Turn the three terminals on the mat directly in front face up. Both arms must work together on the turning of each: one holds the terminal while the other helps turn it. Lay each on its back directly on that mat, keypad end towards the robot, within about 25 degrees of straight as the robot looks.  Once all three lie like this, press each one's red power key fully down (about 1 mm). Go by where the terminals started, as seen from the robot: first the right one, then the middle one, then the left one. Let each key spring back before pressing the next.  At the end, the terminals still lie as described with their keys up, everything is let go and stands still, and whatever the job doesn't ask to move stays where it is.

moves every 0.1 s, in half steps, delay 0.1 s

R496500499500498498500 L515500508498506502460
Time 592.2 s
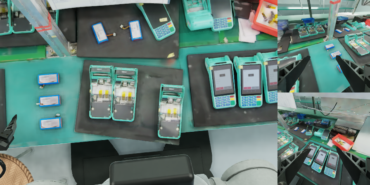C579 R599695298463557573589499546082e594699190 L400728278525558577595499470082e442710179

R494500501500496498500 L530502514496512501460
R488500502501492496500 L559502526493524505460e458474480
R484502502501488494500e519464478 L578504537491534507473e438464480
R478502501501486494500e524456473 L606508540487546508485
R476508497497484492500 L619506548487550510495
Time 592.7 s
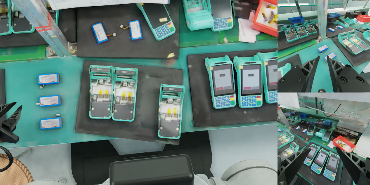C579 R597694299460557572585495552082e596696189 L413729285537563568588500452024e433706178

R472504500501482492500 L629500549489554511500e391464542
R471502502501482492500 L629494545490556511500e381454561
R471502502501484492500e523466491 L629494531488558515500
R471502502501482492500e526460489 L630488527492558515500
R472506500499482492500 L627480517498556518500
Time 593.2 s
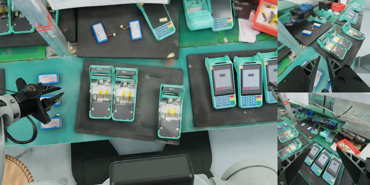C579 R590695299454559566576489564082e601690187 L446730295556574537556499417022e409698193

R471504502501484492500 L624476508500556518500e427444627
R471504502501482492500 L621474498504556519500e442444632
R471504502501482492500 L610476492507554523500
R473504503501484492500e521476507 L610474490513554522500
R471506502501482492500e522474505 L612470493520554519500
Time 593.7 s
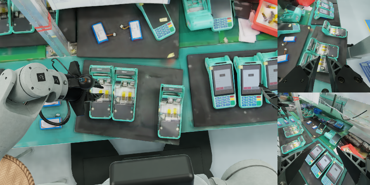C579 R583695300448562559565483574082e605686189 L477727293554584509511503401022e397689224

R467506502501482492500 L606476492522552517500e530488623
R469504504503482494500 L600484489522552517500e536478620
R469504504503482494500 L588490492524550517500
R469506504503482492500 L584494491524550517500
R469506504503482492500 L576500490524550517500
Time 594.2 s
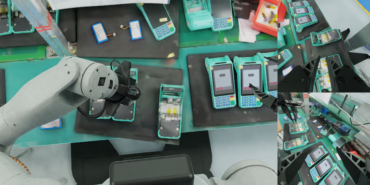C579 R576696301443564552551478583082e610682192 L501724290542591502465518408022e407687253

R467506504505482493500 L572502489526550518500e556456592
R467506506505484493500 L564506490526550520500e557444588
R467506506505484495500e520478517 L553508495525548522500
R467506506505482495500e520476519 L549510494523546523500
R466508501503482494500 L550512490523548523500e576442565
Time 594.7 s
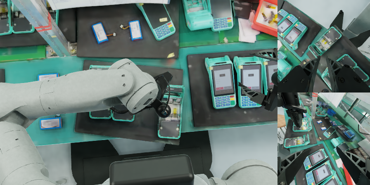C579 R568698302440565546537471588082e614679197 L517727287527596507426525438022e422679273

R465508503505482495500 L548512490523548523500e579432561
R465508505507482495500 L541512495525546526500
R469506506505486495500 L539516493525546526500
R473506504505488495500 L542520489523546527500
R481504504504490497500 L538524489519540525500e593438527
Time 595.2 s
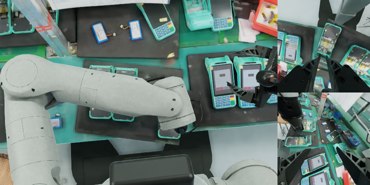C579 R559699303436566540522466591082e618676202 L528731285511598519404515478022e442667286

R486504502502492498500 L533524492517534520500e586434518
R494502503 L522528501516526518500
L520536499510520513500
L512532498505510507500e540474501
L506524497502504502500e528466502
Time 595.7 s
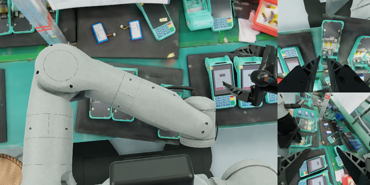C579 R557700304435566538518465592082e619675204 L534739282502596528400501503022e460658289

L501508508
L499502504
hold
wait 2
L500510502502502500500
L502518502502504500500
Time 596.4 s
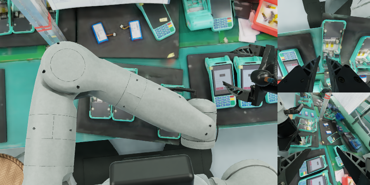C579 R557700304435566538518465592082e619675204 L535741283502596529400500505022e463654289

L500528502e514486500
L500536500498504500500e516486498
L497534506
L497536504
L500532500
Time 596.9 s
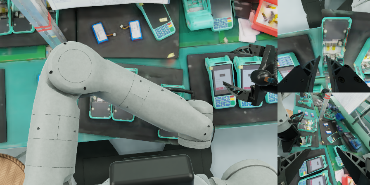C579 R557700304435566538518465592082e619675204 L535748283503596529400500507022e465653289

L500526498
L500518498e512502498
L500514498e510498499
L500506502502500502478
L500502502502500500478
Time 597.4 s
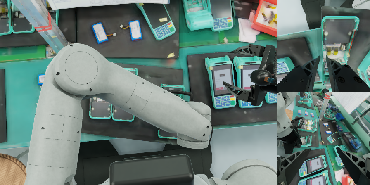C579 R557700304435566538518465592082e619675204 L535753283502596529400500508015e467655288

L500500500500500500491
hold
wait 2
L500494500
L502488500
R482504502504494497500 L500468502
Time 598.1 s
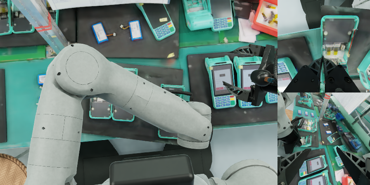C579 R557700304435566538518465592082e619675205 L535753283502596529400500507003e466654288

R463508505509486495500 L498452502500500498498
R430514507517472494500 L484426514502502486498
R412520510523464493500 L469410522501504476498
R392526508529458494500 L440406538501506462498
R384528507535458497500 L423410548501508450498
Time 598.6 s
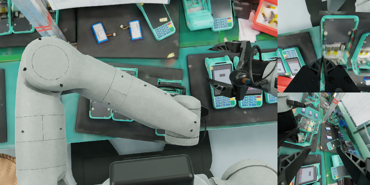C579 R542703307431564535497449586082e623670214 L531737285516595528401513511003e450647287

R385528499538462501500 L405422550499506447498
R392526494540464505500 L403430550499504445498
R405522483541468511500 L402438539499502447498
R418522477540472515500 L398440535499500447498e353538313
R431518473538474521500 L402440525497502447498e395542317
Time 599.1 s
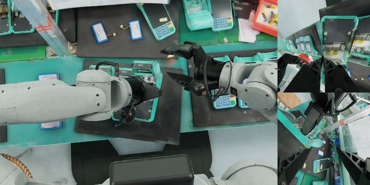C579 R515706309417545535478418554082e626656235 L512718294561576522421558521003e400646259

R439516470540474521500 L400444521495502447498
R452516467537474523500 L401444515497502447498
R458514466535474525500 L402444509499502447498
R464512469535474525500 L411452500498502453498
R468510467537472527500 L422458496495502459498
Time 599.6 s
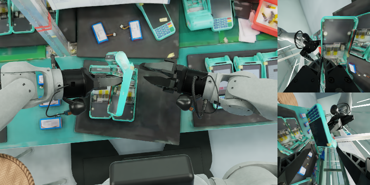C579 R501707302403511524492401514082e618648260 L489702295592537515460588525003e385652226

R472508470537472527500e431518596 L446470495498502471498
R473508472537472525500e421518592 L464482497498500482498
R467508471534472521500 L484492498499500492498
R461506477528476518500 L494500499
R458498484519486513500
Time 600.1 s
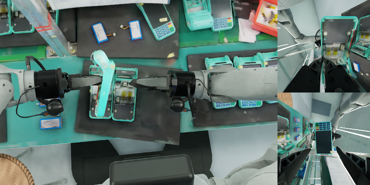C579 R492706294401484497516403482082e602653281 L479696294597519513478595524003e385652219

R459498492507494505500e438492542
R478500497e467494522
R494502499
R501502504
R501500504
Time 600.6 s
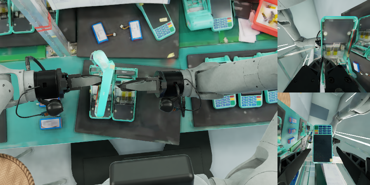C579 R486706292402480491521405477082e591652289 L479696294597519513478595524003e385652219

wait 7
R492500501
R482498502
R470496500e461490521
R464494499502498500500e452486524
R463494493
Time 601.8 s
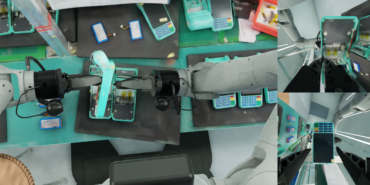C579 R482705293402480492521405477082e587652291 L479696294597519513478595524003e385652219

R464494495
R468492496
R473492494e460488515
R480496495e460486515
R485498492
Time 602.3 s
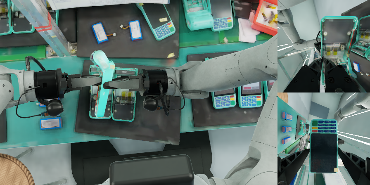C579 R474704292402480491521405476082e580650294 L479696294597519513478595524003e385652219

R495500495500500500460
R496498497500500500460
R498498498500500500460
R498498498500500500460
R498500498500498500460
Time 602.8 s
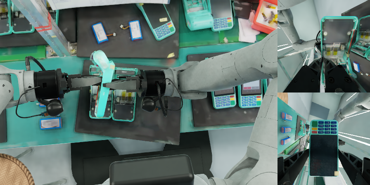C579 R473704292402480491521405476074e578648295 L479696294597519513478595524003e385653220

R498498498497500492490 L498498502497502490498
R498498498496502481490 L494496501495504479498
R501496496493506465490e495408489 L490492501491508464498
R501496496490510454490e495382477 L488490500488510454498
R503496496489510448490 L488494502489510450498
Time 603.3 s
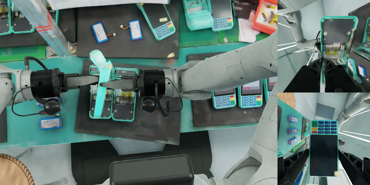C579 R473703292400498495503402480074e578637293 L477694294600501509497598521003e386654225

R503498496489508448490 L488496502487512448498
R502498498492506457490 L490498501490510456498
R503498496495506465490 L494500499492508467497
R500500498498502482490e505470480 L498500500494504483520
Re509498495 L502500500497502494520e504516501
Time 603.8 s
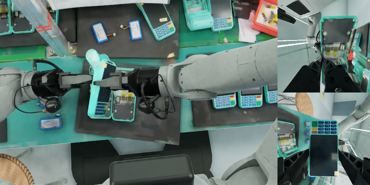C579 R473703292406535501466407489074e576613284 L474693295594465503534593512005e389661240

L502500500500502500513e501512494
R498496498 L500506498
R498496498 L500508498
R498496498 L500508498
hold
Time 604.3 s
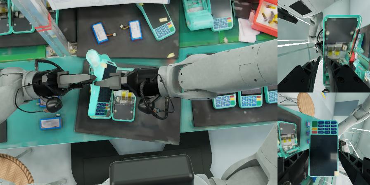C579 R473703291407536501464407489074e577613283 L474693295593464502536593511021e390663240

L494504501
L486508500499500506500
R512506502499502494490 L474514501500498514500
R522512505500502488490 L463518503502498518500
R541524508499502476490 L464526511502494529500
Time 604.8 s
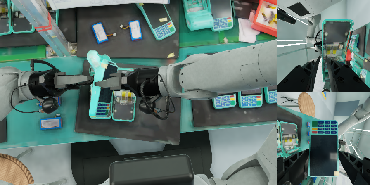C579 R474704291408538501462408489074e577611282 L471695294595470502530595511021e389662238

R557534510499504466490 L470532516503492539500
R571540510498506457490 L481528518505492541500
R580546509498506451490e494452457 L491524519505492541500
R580546505499504449490e487458462 L502522518505492539500
R576544502499506449490 L506522517507492539500
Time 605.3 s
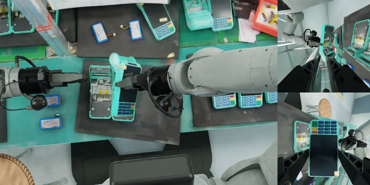C579 R491714293427569502431428492074e575601274 L466705298599505508494599513021e386656230

R575546498499506447490 L514524514507494539500
R576546492499504447490 L517524512505494539500
R572548487497504449490e448484493 L521524509505492539500
R571550485497504449490e447496505 L523524507505492537500
R569560483497504449490 L528524504505494537500
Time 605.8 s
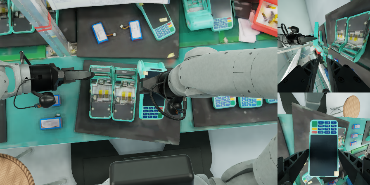C579 R511727291467594503406467497074e563595270 L469714302589541516456589514021e385653225

R571572483499504449490 L530526502505494539500
R552582485499502464490 L534526499507494539500
R534588486497502477490e457566565 L537528495505494539500
R519576490498502488490e480564558 L542530489505496539500
R509560493499502494490 L544532488505496539500e509518552
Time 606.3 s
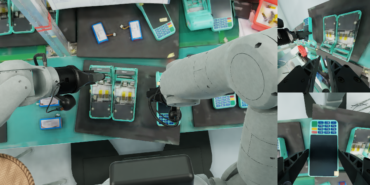C579 R523746288498600502400498499074e547603279 L476724303566571525425566512021e386653227

R504538499 L542530485504498533500e513522556
R504522499 L544532476499498526500
R506512501 L533526480499498522500
R506508501 L528518484500500516500
R506506503500500500514 L516510488501502508500
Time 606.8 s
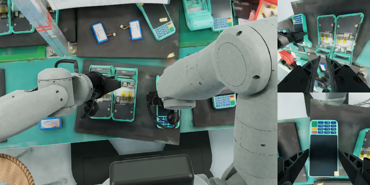C579 R523752288500600502400500500074e545610284 L483731301543585530410542509021e389656240

R506506503500500500509 L509504491
R500500500500500500507 L500500500
R500500500 L500500500
hold
R504502499
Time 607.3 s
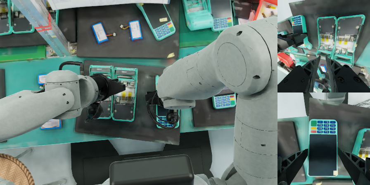C579 R522752288499600502400499499081e545609284 L485732300542586530409540510021e390656243

R504502499
R506494499
R508486499
R508470499
R506460499
R512448504501502510500 L510508497501500510500
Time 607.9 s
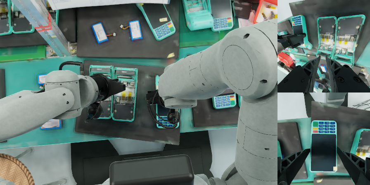C579 R523748288499600502400499499081e549606282 L485732299542586530409540510021e391656245

R518440504499502520500 L521516495499500520500
R535446511500502532500e627466458 L542522485498502530500
R545454514500502544500e653486456 L550528485499502536500
R547468508498506544500 L555526483499506534500
R543478510499506538500 L550526485500506532500
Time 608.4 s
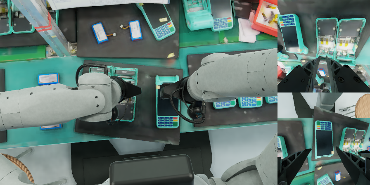C579 R528735290470595502405470497081e572599273 L491737298519594530402517508021e402659262

R533486506498504528500 L540520489501504526500
R529492510500504518500 L532514490499504520500
R517498506501502508500 L515508494499502510500
R510502503 L508504497e515486512
Le505486505
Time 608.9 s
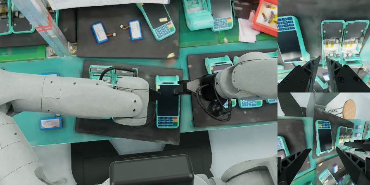C579 R534732291452588502412452499081e587601267 L498741296503596529401500510021e419661277

L497498504
hold
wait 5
L500508502500496500500
L499516506
L499528506500496500500
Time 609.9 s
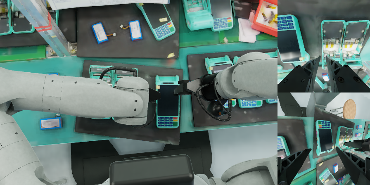C579 R534732291452588502412452499081e587601267 L498742297503596529400500509021e420659278

L501536504e517490510
L502538498498498500500e519488513
L497534504
L500530502
L500526498
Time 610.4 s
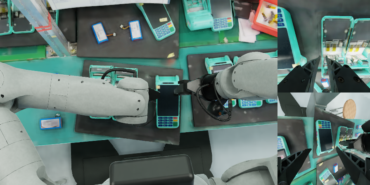C579 R534732291452588502412452499081e587601267 L497750298502596529400500507021e422659280

L502518498
L500514498e511492508
L502508498500498500478e509490507
L500500502502500502478
L502500500500500500491
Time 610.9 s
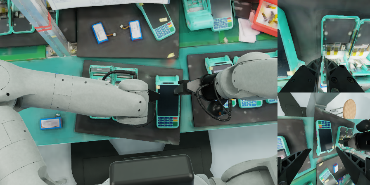C579 R534732291452588502412452499081e587601267 L498754297502596529400500506006e424660280

hold
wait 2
L502494500
L504488501
R494494503501498508500 L506468503
R489488507502498516500 L510450501502502498498
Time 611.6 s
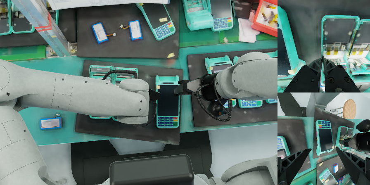C579 R534732291451587502413451499081e588602267 L498752297501596529400500505003e422659280

R480482511504496529500 L509422509502504484498
R474476515505494537500 L504404513501506474498
R470474514504494543500 L486402526501506460498
R464472513504494547500 L476410529501508448498
R459472509506494549500e564580501 L456422528501504448498
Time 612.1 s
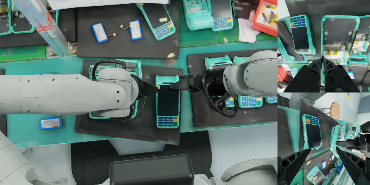C579 R527725295426568502432427492081e599611266 L499732299526593527404524513003e408652269

R455472506506492549500e558588504 L452432524501504448498
R451470506506492549500 L451438516501504448498
R449472503506492549500 L448442511499504447498
R442472496506492549500 L451444502499504447498
R438474494506492549500 L452446496499504449498
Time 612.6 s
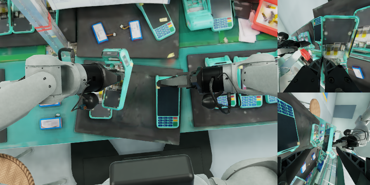C579 R514716296404528499473405483081e608631270 L491715302570568522428567521003e388652237

R429474489506492549500 L456446484497506449498
R421474483506490549500 L458444480497506447498
R416474483503492541500 L463450477498506453498
R413478484502494533500 L467458473497506461498
R435484487499496520500e435526546 L479470479498504471498
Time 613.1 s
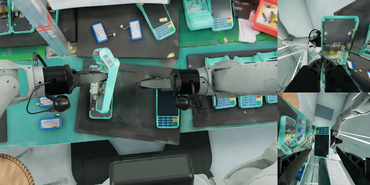C579 R495708293401488492514404476081e600649283 L482699297594530515467591524003e385653221

R457492492499498510500e445502537 L486482486496502481498
R480498495 L495490491497502490498
R494500499 L498498498
hold
hold
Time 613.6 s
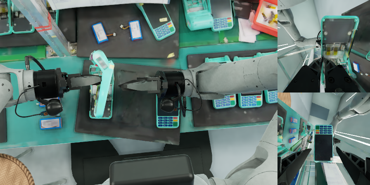C579 R487707292402481491521405477081e591652289 L479696294597519513478595523003e385653219

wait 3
R490498501
R480496501
R470492498
R464490497e459484521
R460490495e450482524
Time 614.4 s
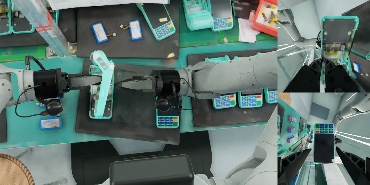C579 R482706293402480492521405477081e588652290 L479696294597519512479595523003e385653219

R459492490
R467494494
R473492494
R480494495e468486512
R486496496e466482512
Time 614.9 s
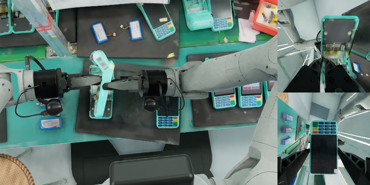C579 R474704292402480492521405477081e580650294 L479696294597519512479595523003e385653219

R495500495500498498460
R500500498500500498460
R500500498500500500460
R500500498500500500460
R500500500500500500460
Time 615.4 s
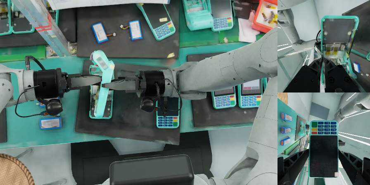C579 R473704291402481491521405477074e576647295 L479696294597519512479595523003e385653220

R500500500497502490490 L498498500499500492498
R498498498496504481490 L494496499496502481498
R500498500493506465490 L490492501493506465498
R500498500488508452490e501386474 L488490502488510452498
R502496498489510448490e499376464 L488492502487512448498
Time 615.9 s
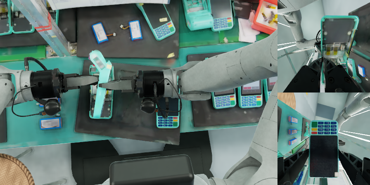C579 R472703291400498495502402481074e577637293 L477694294600501509497598520003e386655224

R504496499491510448490 L488494500489512450498
R502498498492508457490 L492496501489510458498
R502498498495506465490 L494498501492508467498
R502500500498502482490 L498500500496504481520
Re505494495 L502500498499502494520e504516501
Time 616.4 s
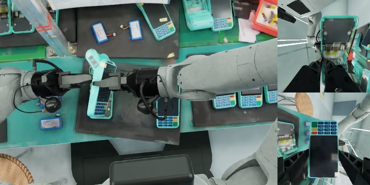C579 R472703291406535501465407489074e576613284 L474693295594465503534593511005e389663238

L502500498500502500513e499510494
R498496498
R498496498 L500504498
R498496500
hold
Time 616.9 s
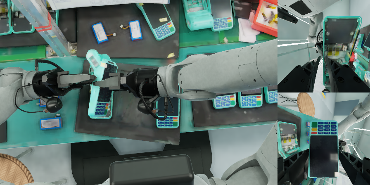C579 R473703291407537501463407490074e576612283 L474692295593464502536593510021e390665238

L492504501499500504500
L486506500499500506500
R506506501499502494490 L471512504500498512500
R512514504498502488490 L461518505502498518500
R521524507497504475490 L456526512502494531500
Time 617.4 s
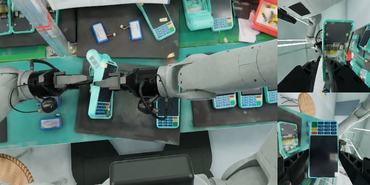C579 R473704291408539501461408490074e576611282 L470695294595470502530595510021e389663236

R529532508497506465490 L457534519501492538500
R536536505498506457490 L465530522503490541500
R540544503496506451490 L473526523505490541500
R538544501496506451490e465464475 L481522520505492539500
R534542499496506451490e460472483 L487524519505492539500
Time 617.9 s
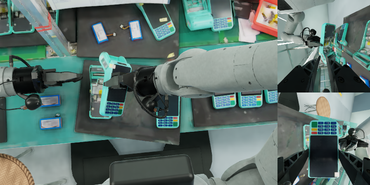C579 R482714293428569504431428496074e569601276 L462705299599506509493599511021e386657228

R531542494496506451490 L494524517503492541500
R529542494499504449490 L496522516503490539500
R530544490497506449490 L500522514505492539500
R526546487496506451490e423504502 L503526510505492539500
R526558485496506451490e419522515 L507526509505492539500
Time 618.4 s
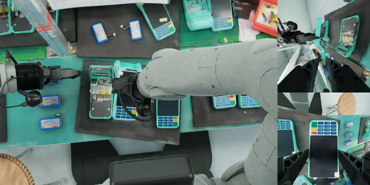C579 R491726291467594504406467503074e552597273 L460714303589542518456589511021e385654222

R527568481495506449490 L509526505503492539500
R520580483497504463490 L512526502503492539500
R511588489499502478490 L514528500505492539500
R511578491498504488490e479570550 L519532496503494539500
R507560495499502494490e504562549 L521532493503494539500
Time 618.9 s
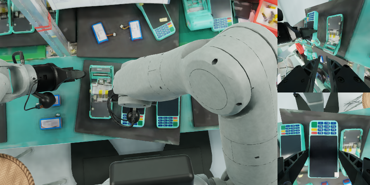C579 R496745288499600502400499507074e533607279 L461724305565571526425566507021e385652220

R503538496 L524528489501496534500
R504522497 L524526485500498528500
R504512503 L520522489501498522500
R504508503e514516514 L518518486502498516500e503516523
R504506503500500498514e514514514 L513508492501500508500e503514510
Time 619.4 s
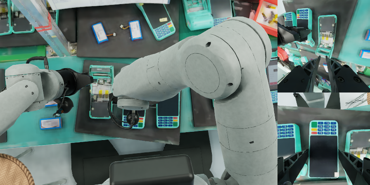C579 R496752287500600502400500507074e533615285 L464731303541586530409542503021e386653226

R502502498498502500509 L509506491
R502500498500500498507 L503502494
R504502499
R504502499
hold
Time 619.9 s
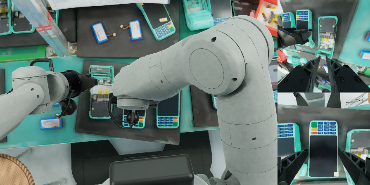C579 R496752287500600502400500507081e535616286 L465732302539587530409540503021e386655227

R502492500
R502482500
R500466498
R500456498e531474492
R512448502498502512500e564464492 L510508497499500510500
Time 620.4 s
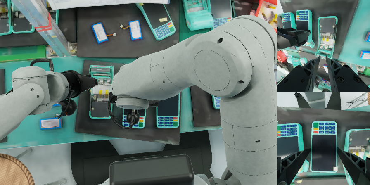C579 R497748287501600502400501507081e539613285 L466731302539587530409540503021e386655229

R522442505499500522500 L521516495500500518500
R549446509499500534500 L544522490500504528500
R565454511500500546500 L550530487499502536500
R572468508498504544500 L558526486499506534500
R564478504497504538500e646514465 L554524485498506532500
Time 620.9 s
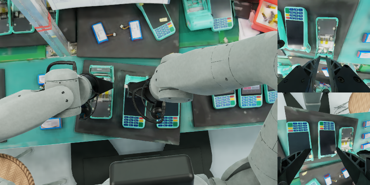C579 R506735290472596502404472506081e565605280 L471737300516594530401517501021e391659245

R546488504498502528500e609520470 L542520489499504524500
R532492504499502520500 L533516494500504518500
R516496500499502510500 L516508498501502510500
R506498499 L508504499
hold
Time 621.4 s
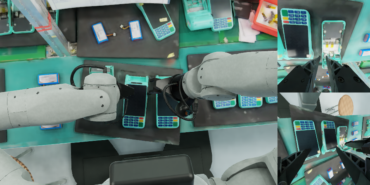C579 R514732291454589501412454508081e586608275 L478741298501595530400500504021e402663262

hold
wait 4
L499508504
L501516506
L501528504498498500500
L502534502
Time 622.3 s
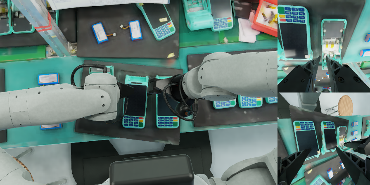C579 R514732291454589501412454508081e586608274 L478743299501595530400500503021e403664263

L500536500e507498509
L500538498e507496509
L497528504
L500522502
L500516500
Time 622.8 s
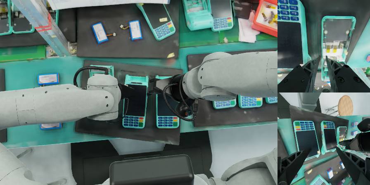C579 R514732291454589501412454508081e586608274 L478751300501596529400500503021e404665264

L500514498
L500506500500500500478
L500502498500500500478
L502500500500500500491
hold
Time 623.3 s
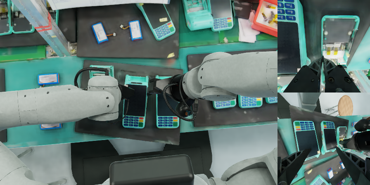C579 R514732291454589501412454508081e587608274 L478753300500596529400500503003e405666264

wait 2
R499496504501498506500 L500494500
R499490508504496515500 L500488500
R498484514507494525500 L502468500e496474501
R498480518508494531500 L503448504503502496498e492464499
R496478518507494537500 L502420512502504484498
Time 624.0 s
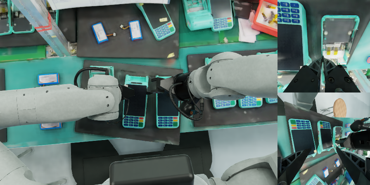C579 R513729292441581502419441503081e593611272 L479750299501596528400500503003e403663263

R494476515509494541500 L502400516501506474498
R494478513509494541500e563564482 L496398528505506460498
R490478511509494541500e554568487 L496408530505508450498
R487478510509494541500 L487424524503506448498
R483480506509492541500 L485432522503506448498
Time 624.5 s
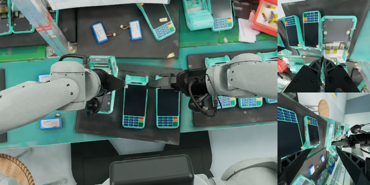C579 R510721295415552502448415493081e607625268 L482728302536590526407534512001e391655246

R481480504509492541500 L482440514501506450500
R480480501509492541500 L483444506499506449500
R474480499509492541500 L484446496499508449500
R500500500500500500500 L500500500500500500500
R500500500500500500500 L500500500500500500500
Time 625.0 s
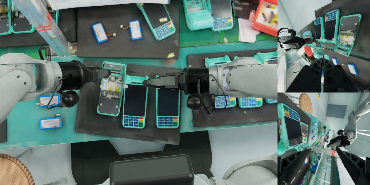C579 R505715295402521499480403485081e609638272 L480714304570567523429568518000e386653227

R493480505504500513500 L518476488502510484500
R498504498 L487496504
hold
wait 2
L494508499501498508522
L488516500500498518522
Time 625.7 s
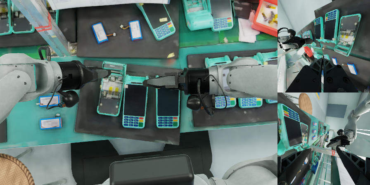C579 R504714295402518499483403485081e610639272 L480714303572566522431570520003e386653228

L484524500502498529515
L482530502503498537500
L482540500502498545500
L482546498504498549500
L485550492504500549500
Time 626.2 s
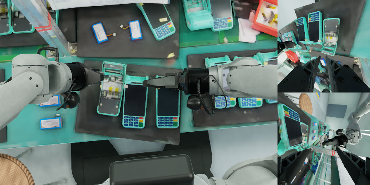C579 R504714295402518499482403484081e610639272 L473723304546585526411543517021e387653234

L485554490503500551500
L491554489502500545500
L498552488501500536500e533534569
L500548488501500524500e526536546
L506544487498502512500
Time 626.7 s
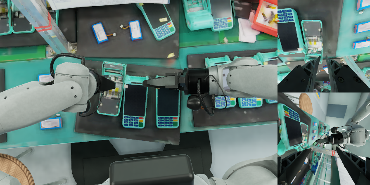C579 R504714295402518499482403484081e610639272 L469736303508595530401504515021e393657250

L501526494497500506500
L501510496
hold
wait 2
L500508502
L499518504
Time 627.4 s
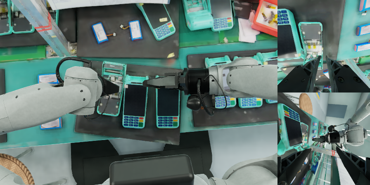C579 R504714295402518499482403484081e610639272 L469741302505596529401500515021e395660253

L499528504
L500534502
L500538500
L500538498
L501532496
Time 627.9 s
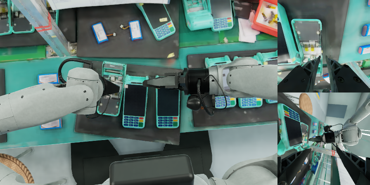C579 R504714295402518499482403484081e610639272 L469748303505596529401500515021e396662254

L501526496
L502518498
L500514498
L500508500500500500479
L500504500500500502479
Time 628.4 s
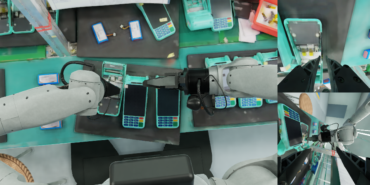C579 R504714295402518499482403484081e610639272 L469753303504596529401500515015e397665255

L502500500502502500491
hold
hold
hold
L494498499500498500498
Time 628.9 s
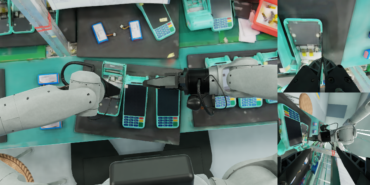C579 R504714295402518499482403484081e610639272 L469753303504595529401500515003e397665254

L488496496
L476496495500496500498
L469496494
L466496496500496500498
L466498496500494500498
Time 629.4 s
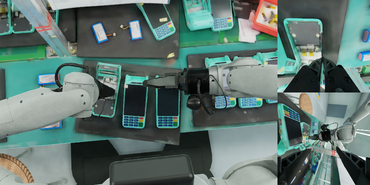C579 R504714295402518499482403484081e610639272 L464753301504596529401500512003e395664251

L478500497
L486502498
L494500499502500500520e497508490
L496500499500500502520e499508494
L500502498500500500513
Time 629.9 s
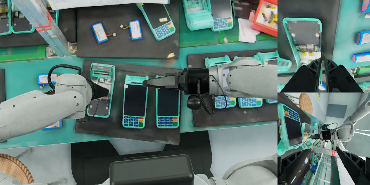C579 R504714295402518499482403484081e610639272 L460753301503596529400500510013e392663247

hold
hold
hold
hold
L500490498
L500480498
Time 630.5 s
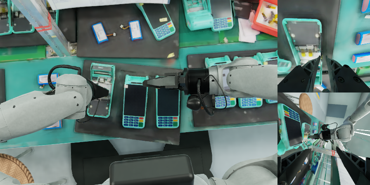C579 R504714295402518499482403484081e610639272 L460753301503596529400500510021e392663247

L506464501
L512452502
L538450499
L563454498
L573470498
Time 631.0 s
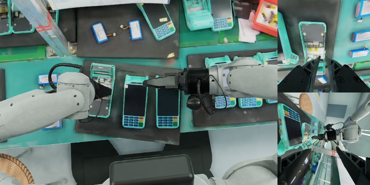C579 R504714295402518499482403484081e610639272 L464744299502596529400500509021e393662249

L568484501
L551494499
L538498501
L518500502
L508500501
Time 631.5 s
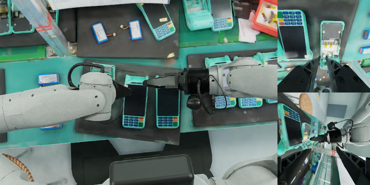C579 R504714295402518499482403484081e610639272 L477741299503595530401500510021e400664260

hold
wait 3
L501508504
L501516506
L501528504498502500500
L502536502
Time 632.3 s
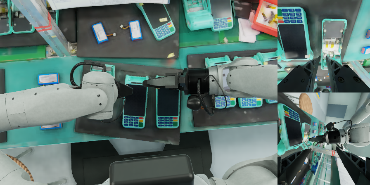C579 R504714295402518499482403484081e610639272 L478743300503595530401500510021e401665261

L500538500e509502509
L500538498e509502509
L498530502
L500524500
L500518498
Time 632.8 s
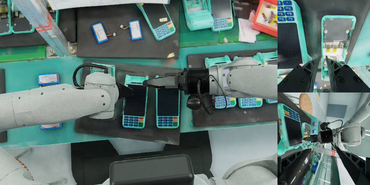C579 R504714295402518499482403484081e610639272 L478751301503596529401500511021e403666262

L500514498
L500508500500500500478
L500504498500500500478
L500500500500502500491
hold
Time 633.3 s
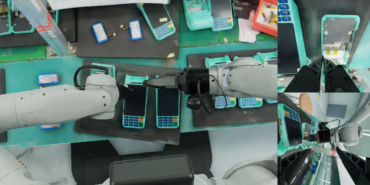C579 R504714295402518499482403484081e609639272 L478753300503596529401500511003e403667262

hold
hold
R498498500502498502500 L500494498
R494498499501498506500 L502488498
R490498499501498508500 L502468500
R488496496503498510500 L501450504
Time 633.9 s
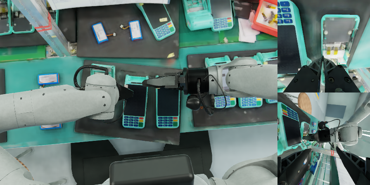C579 R504713295401515499485403483081e609640273 L478752300503596528401500511003e402666261

R486494496502496512500e481508524 L504422513502502486498
R487496494502496512500e476510529 L506402517502504472498
R486496496502498512500 L497398526503504460498
R484496498502498514500 L492408529502504452498
R482494498502496514500 L486422526501504450498
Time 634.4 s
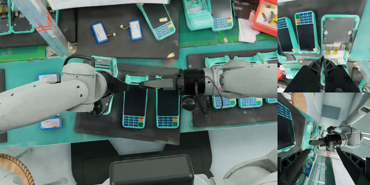C579 R500712294400504496497402480081e605643278 L481732301528593526404524517003e394659250

R482494498502496514500e468512530 L485432522499504447498
R482492498502498514500e464508531 L484440514499504449498
R481496493502498512500 L483444506499502449498
R480496495502498512500 L486444496499504449498
R476492497502496514500 L485446490497506449498
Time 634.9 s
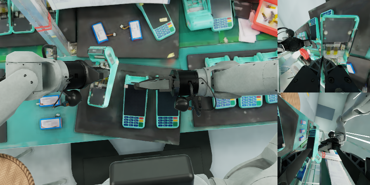C579 R496710293401492493510403477081e598647284 L481715303570568521429567522003e386655229

R472492496502496514500e458514529 L489444480497506449498
R468492496502498512500e454510530 L489444474497504449498
R471496494501498508500 L492450471496506455498
R474494497 L492458471495506461498
R482494500 L495468477498504471498
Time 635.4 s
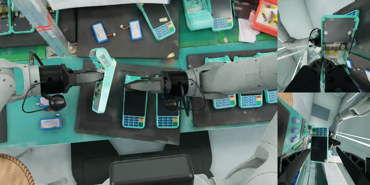C579 R489708292402482491520405475081e590651289 L480699297594530514467591524003e385654221

R486496500e474494513 L496480485498500482498
R492498499e476494511 L497490494499500492498
R496498497
hold
hold
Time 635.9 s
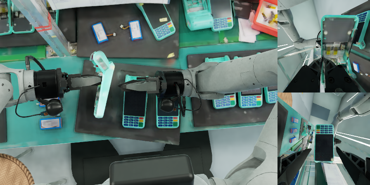C579 R486707292402482491520405476081e587650291 L479696294597520512478595524003e385654219

hold
R490496501499500504500
R482494500
R472494498
R464492497
R460490495e464496515
R460490495e459494517
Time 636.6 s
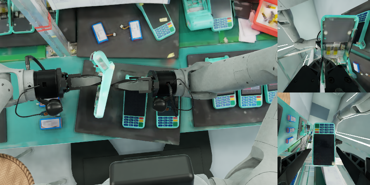C579 R480706292402480491521405476081e584651292 L479696294597520512478595524003e385654219

R469494494
R474494497
R480494499
R486496498e475494509
R494500499500502502460e477494507
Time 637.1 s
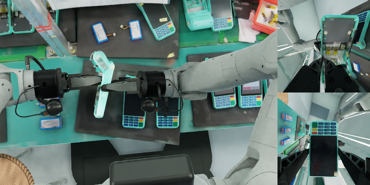C579 R473704291402480491522405476081e578650295 L479696294597520512478595524003e385654219

R498502498500500500460
R500500500500500500460
R500500500500500500460
R500500500500500500460
R500500500497502492490 L498498500497502490498
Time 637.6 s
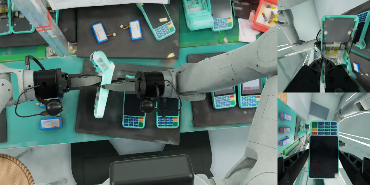C579 R473704291403479491522406476074e575647295 L479696294597519512478595524003e385654220

R500500500494504481490 L496496501495504479498
R502498500491506464490 L492492503491506464498
R502496500490510452490 L488490502490508452498
R502494498489510448490 L488492502489510448498
R504496499489510448490 L488494502487512448498
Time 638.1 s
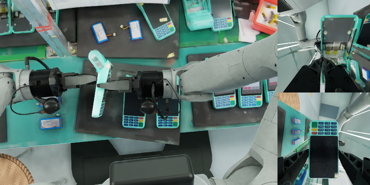C579 R472703291400507497494402482074e577632292 L476694294599492507506598518003e386659226

R504496499491508459490 L492496501489510458498
R502498498494506467490 L494498501490508466498
R500500500498502482490 L498500500494504481520
L502500500499502494520
L502502498500500500514
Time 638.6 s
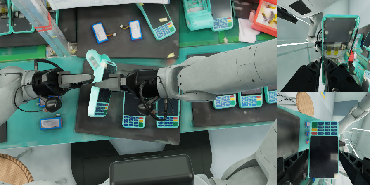C579 R472703291406535501465407489074e576613284 L474693295593464502535593510013e389667236

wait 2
L502502498
hold
L494504497500502502500
L486506498499500506500
R500506502499502494490 L464516501498498514500
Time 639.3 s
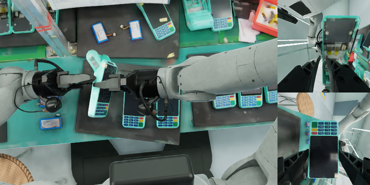C579 R472703291406535501465407489074e575612284 L473693294594465502535593510021e389666235

R501512504498502488490 L445522503499496520500
R501520506497502477490 L414532507496486534500
R501530508498504467490 L392538508492478545500
R497536508497504459490 L390536510492470547540
R495542505496504453490e454468484 L402530511490466543540
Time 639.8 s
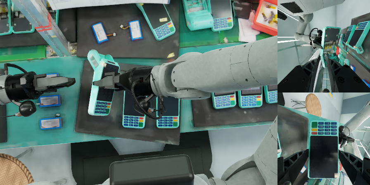C579 R473710292416554503446416493074e569607281 L455702295599493513506600507028e386659225

R491540505498504451490e443474486 L422520508491468535540
R488538502498506451490 L437514506494472529527
R486540498498504451490 L455508504495480520514
R482540496496504451490 L467504504496484514500
R483544494496504451490 L486500502499492508500
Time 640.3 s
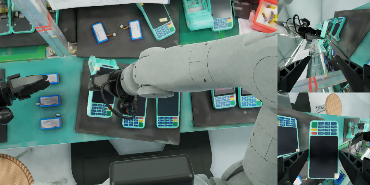C579 R472722292449586504414449500074e551602278 L438708297591521536478598497080e386650209

R479544493496504451490e409526502 L496496499e500488498
R479556489496506451490e407550514 Le499490506
R476566485496506453490 L501506494
R484580486497504465490 L501506496
R487588492499502478490e453594538
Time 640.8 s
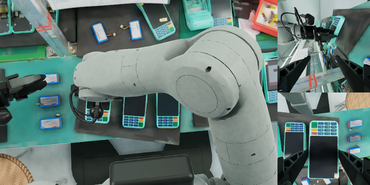C579 R468736289491600502401491506074e527610278 L437708297590524538476597497081e386648207

R500576498500504486490e490588547
R497562492
R500538500
R503524504e515536524
R501512504e523532525
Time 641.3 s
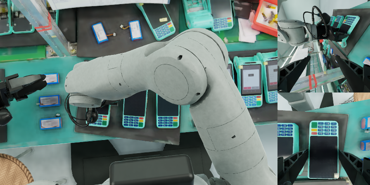C579 R467751289500600502400500507074e521626284 L437708297590523538476597497081e386648207

R501508496
R500504498498500500514
R501502504500500500509
R501502504500500500507
R504502503
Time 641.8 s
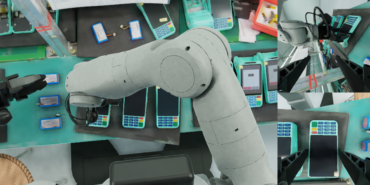C579 R467752288499600501400499508080e523629287 L437708297590523538476597497081e386648207

R504502503
hold
hold
R502492500
R502482500
R500466500e523492507
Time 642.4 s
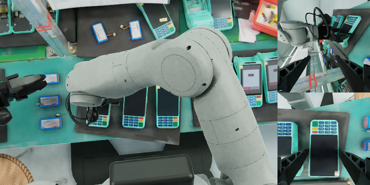C579 R468752289500600501400500508081e524629288 L437708297590523538476597497081e386648207

R498456498e529488510
R503448496
R513442494
R556442487498498500460
R594446474496496499460e598452505
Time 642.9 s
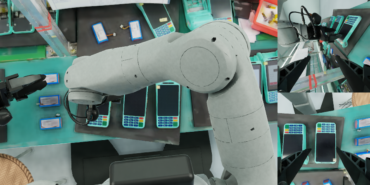C579 R471740288500600501400500507074e533623288 L437708297590523538476597497081e386648207

R617468467496496499460e612464507
R620488464496496501460
R624504462494494499464
R626510466494496499480
R626516464494496499500
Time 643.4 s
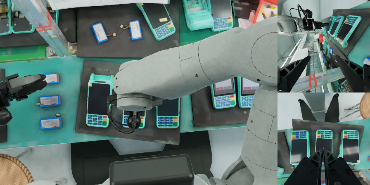C579 R500735281499600497400499503001e558615288 L437708297590523538476597497081e386648207

R626520464494496499500
R607526468494498499500e589512484
R591530472496498499500e576520488
R557530477
R535530482
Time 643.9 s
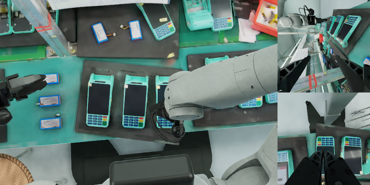C579 R526741274499600494400499500000e578615284 L437708297590523538476597497081e386648207

R515518494
R505506495
hold
hold
R500510502498500500500
R499520506
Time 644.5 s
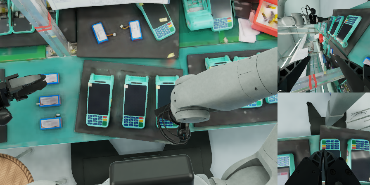C579 R529744273499600493400499500000e580617285 L437708297590523538476597497081e386648207

R499524510
R499524508
R501518506
R501514504
R499510504
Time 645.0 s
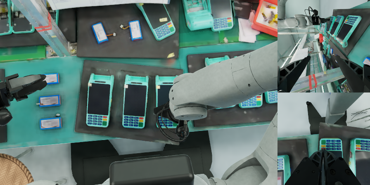C579 R529749275499600492400499500000e578620287 L437708297590523538476597497081e386648207

R499508504
R500506502
R500506502
R500504502
R500504502
R500504502
R500504502
R500504502
R500504502
R500504502
R500504502
R500504502
R500504502
R500504502
R500496500
R500488498
R491476495
R483470492500502498500
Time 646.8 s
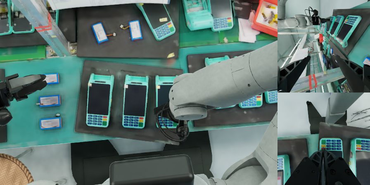C579 R529749275500600492400500500000e577620288 L437708297590523538476597497081e386648207

R453470492500504500500
R426472492500506500500
R414484497500506500500
R409492498500506500500e444528527
R422500498e452532524
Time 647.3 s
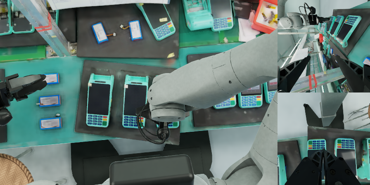C579 R514743273500600492400501504000e569620290 L437708297590523538476597497081e386648207

R434504495500504502500
R458508496
R474510499
R488506498
R496502497
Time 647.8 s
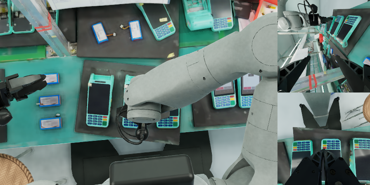C579 R502744273500600493400500506000e560625293 L437708297590523538476597497081e386648207

hold
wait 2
R499508504
R499518508500502500500
R499524508
R499526508
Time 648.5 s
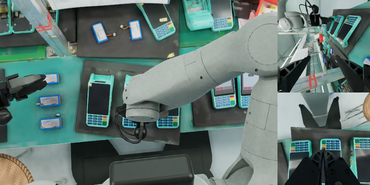C579 R502746273500600492400500508000e559627294 L437708297590523538476597497081e386648207

R499520508
R501512506
R501508504e486492498
R500508502e484490498
R500506502
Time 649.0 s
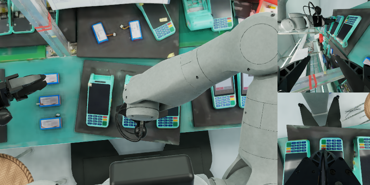C579 R502750275500600492400500507000e557628295 L437708297590523538476597497081e386648207

R500504502
R500504502
R500504502
R500504502
R500504502
R500504502
R500504502
R500504502
R500504502
R500504502
R500504502
R500504502
R500496500
R500488498
R491476495
R481468493
R448468497
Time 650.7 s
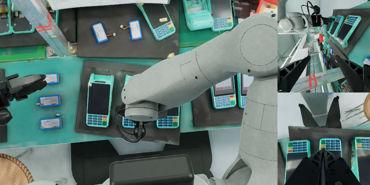C579 R501747274500600492400500508000e555626294 L437708297590523538476597497081e386648207

R422472498
R407480504
R406490506
R417498505
R431502503
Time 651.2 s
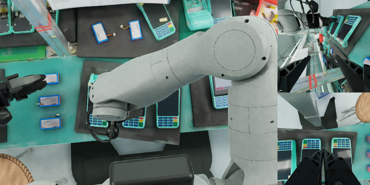C579 R481742274500600493400500507000e543627293 L437708297590523538476597497081e386648207

R455506502
R471508502
R488504500e483494494
R496502499e489490494
R501500504
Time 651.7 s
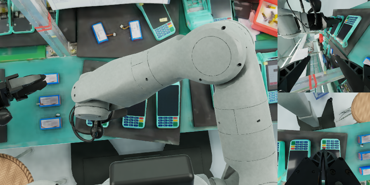C579 R472743274499600492400500507000e535630292 L437708297590523538476597497081e386648207

hold
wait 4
R498510502500502500500
R498522502
R499528504
R499528506
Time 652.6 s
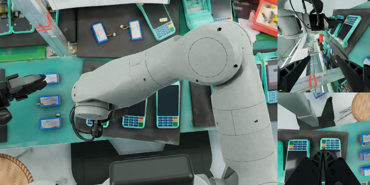C579 R472746275499600492400500508000e534630292 L437708297590523538476597497081e386648207

R499522508
R499514504e489498494
R499510504e489492494
R501508504
R501504506
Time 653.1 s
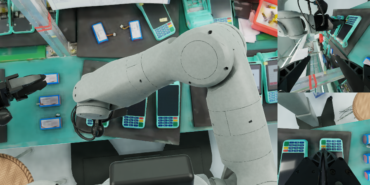C579 R472750275499600492400500508000e532631292 L437708297590523538476597497081e386648207

R501504506
R501504506
R501504506
R501504506
R501504506
R501504506
R501504506
R501504506
R501504506
R501504506
R501502506
R501502506
R502494502
R500486500
R503472496
R503462494
R520440501501500504540
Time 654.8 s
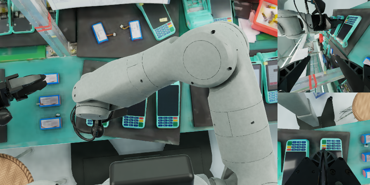C579 R473746275500600492400500508000e534628291 L437708297590523538476597497081e386648207

R536424505503498506540
R554426517505496509540
R563436525507494509540
R570446536509494509538
R574454538507492511524
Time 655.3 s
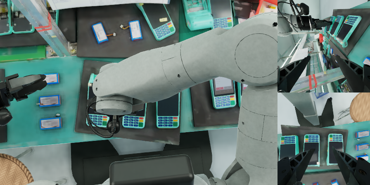C579 R484730278493600495400493505065e551616289 L437708297590523538476597497081e386648207

R566466535505494509508e600482479
R556476532505496507500
R540486519503498504500
R526490516503500504500
R513494508
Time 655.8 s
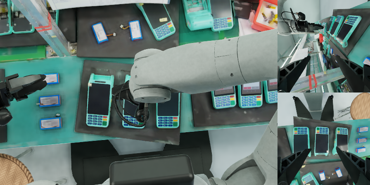C579 R498723285487599499401487501081e571611284 L437708297590523538476597497081e386648207

R506498503
hold
hold
hold
hold
hold
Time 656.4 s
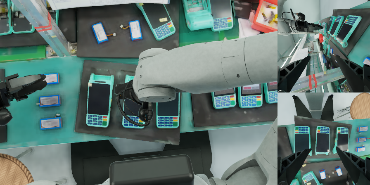C579 R499722286486599499401486501081e573611283 L437708297590523538476597497081e386648207

hold
hold
hold
hold
hold
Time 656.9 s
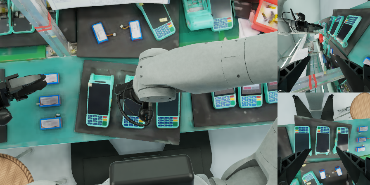C579 R499722286486599499401486501081e573611283 L437708297590523538476597497081e386648207

hold
hold
hold
hold
hold
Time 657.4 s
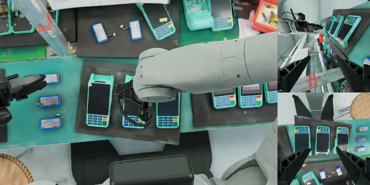C579 R499722286486599499401486501081e573611283 L437708297590523538476597497081e386648207

done
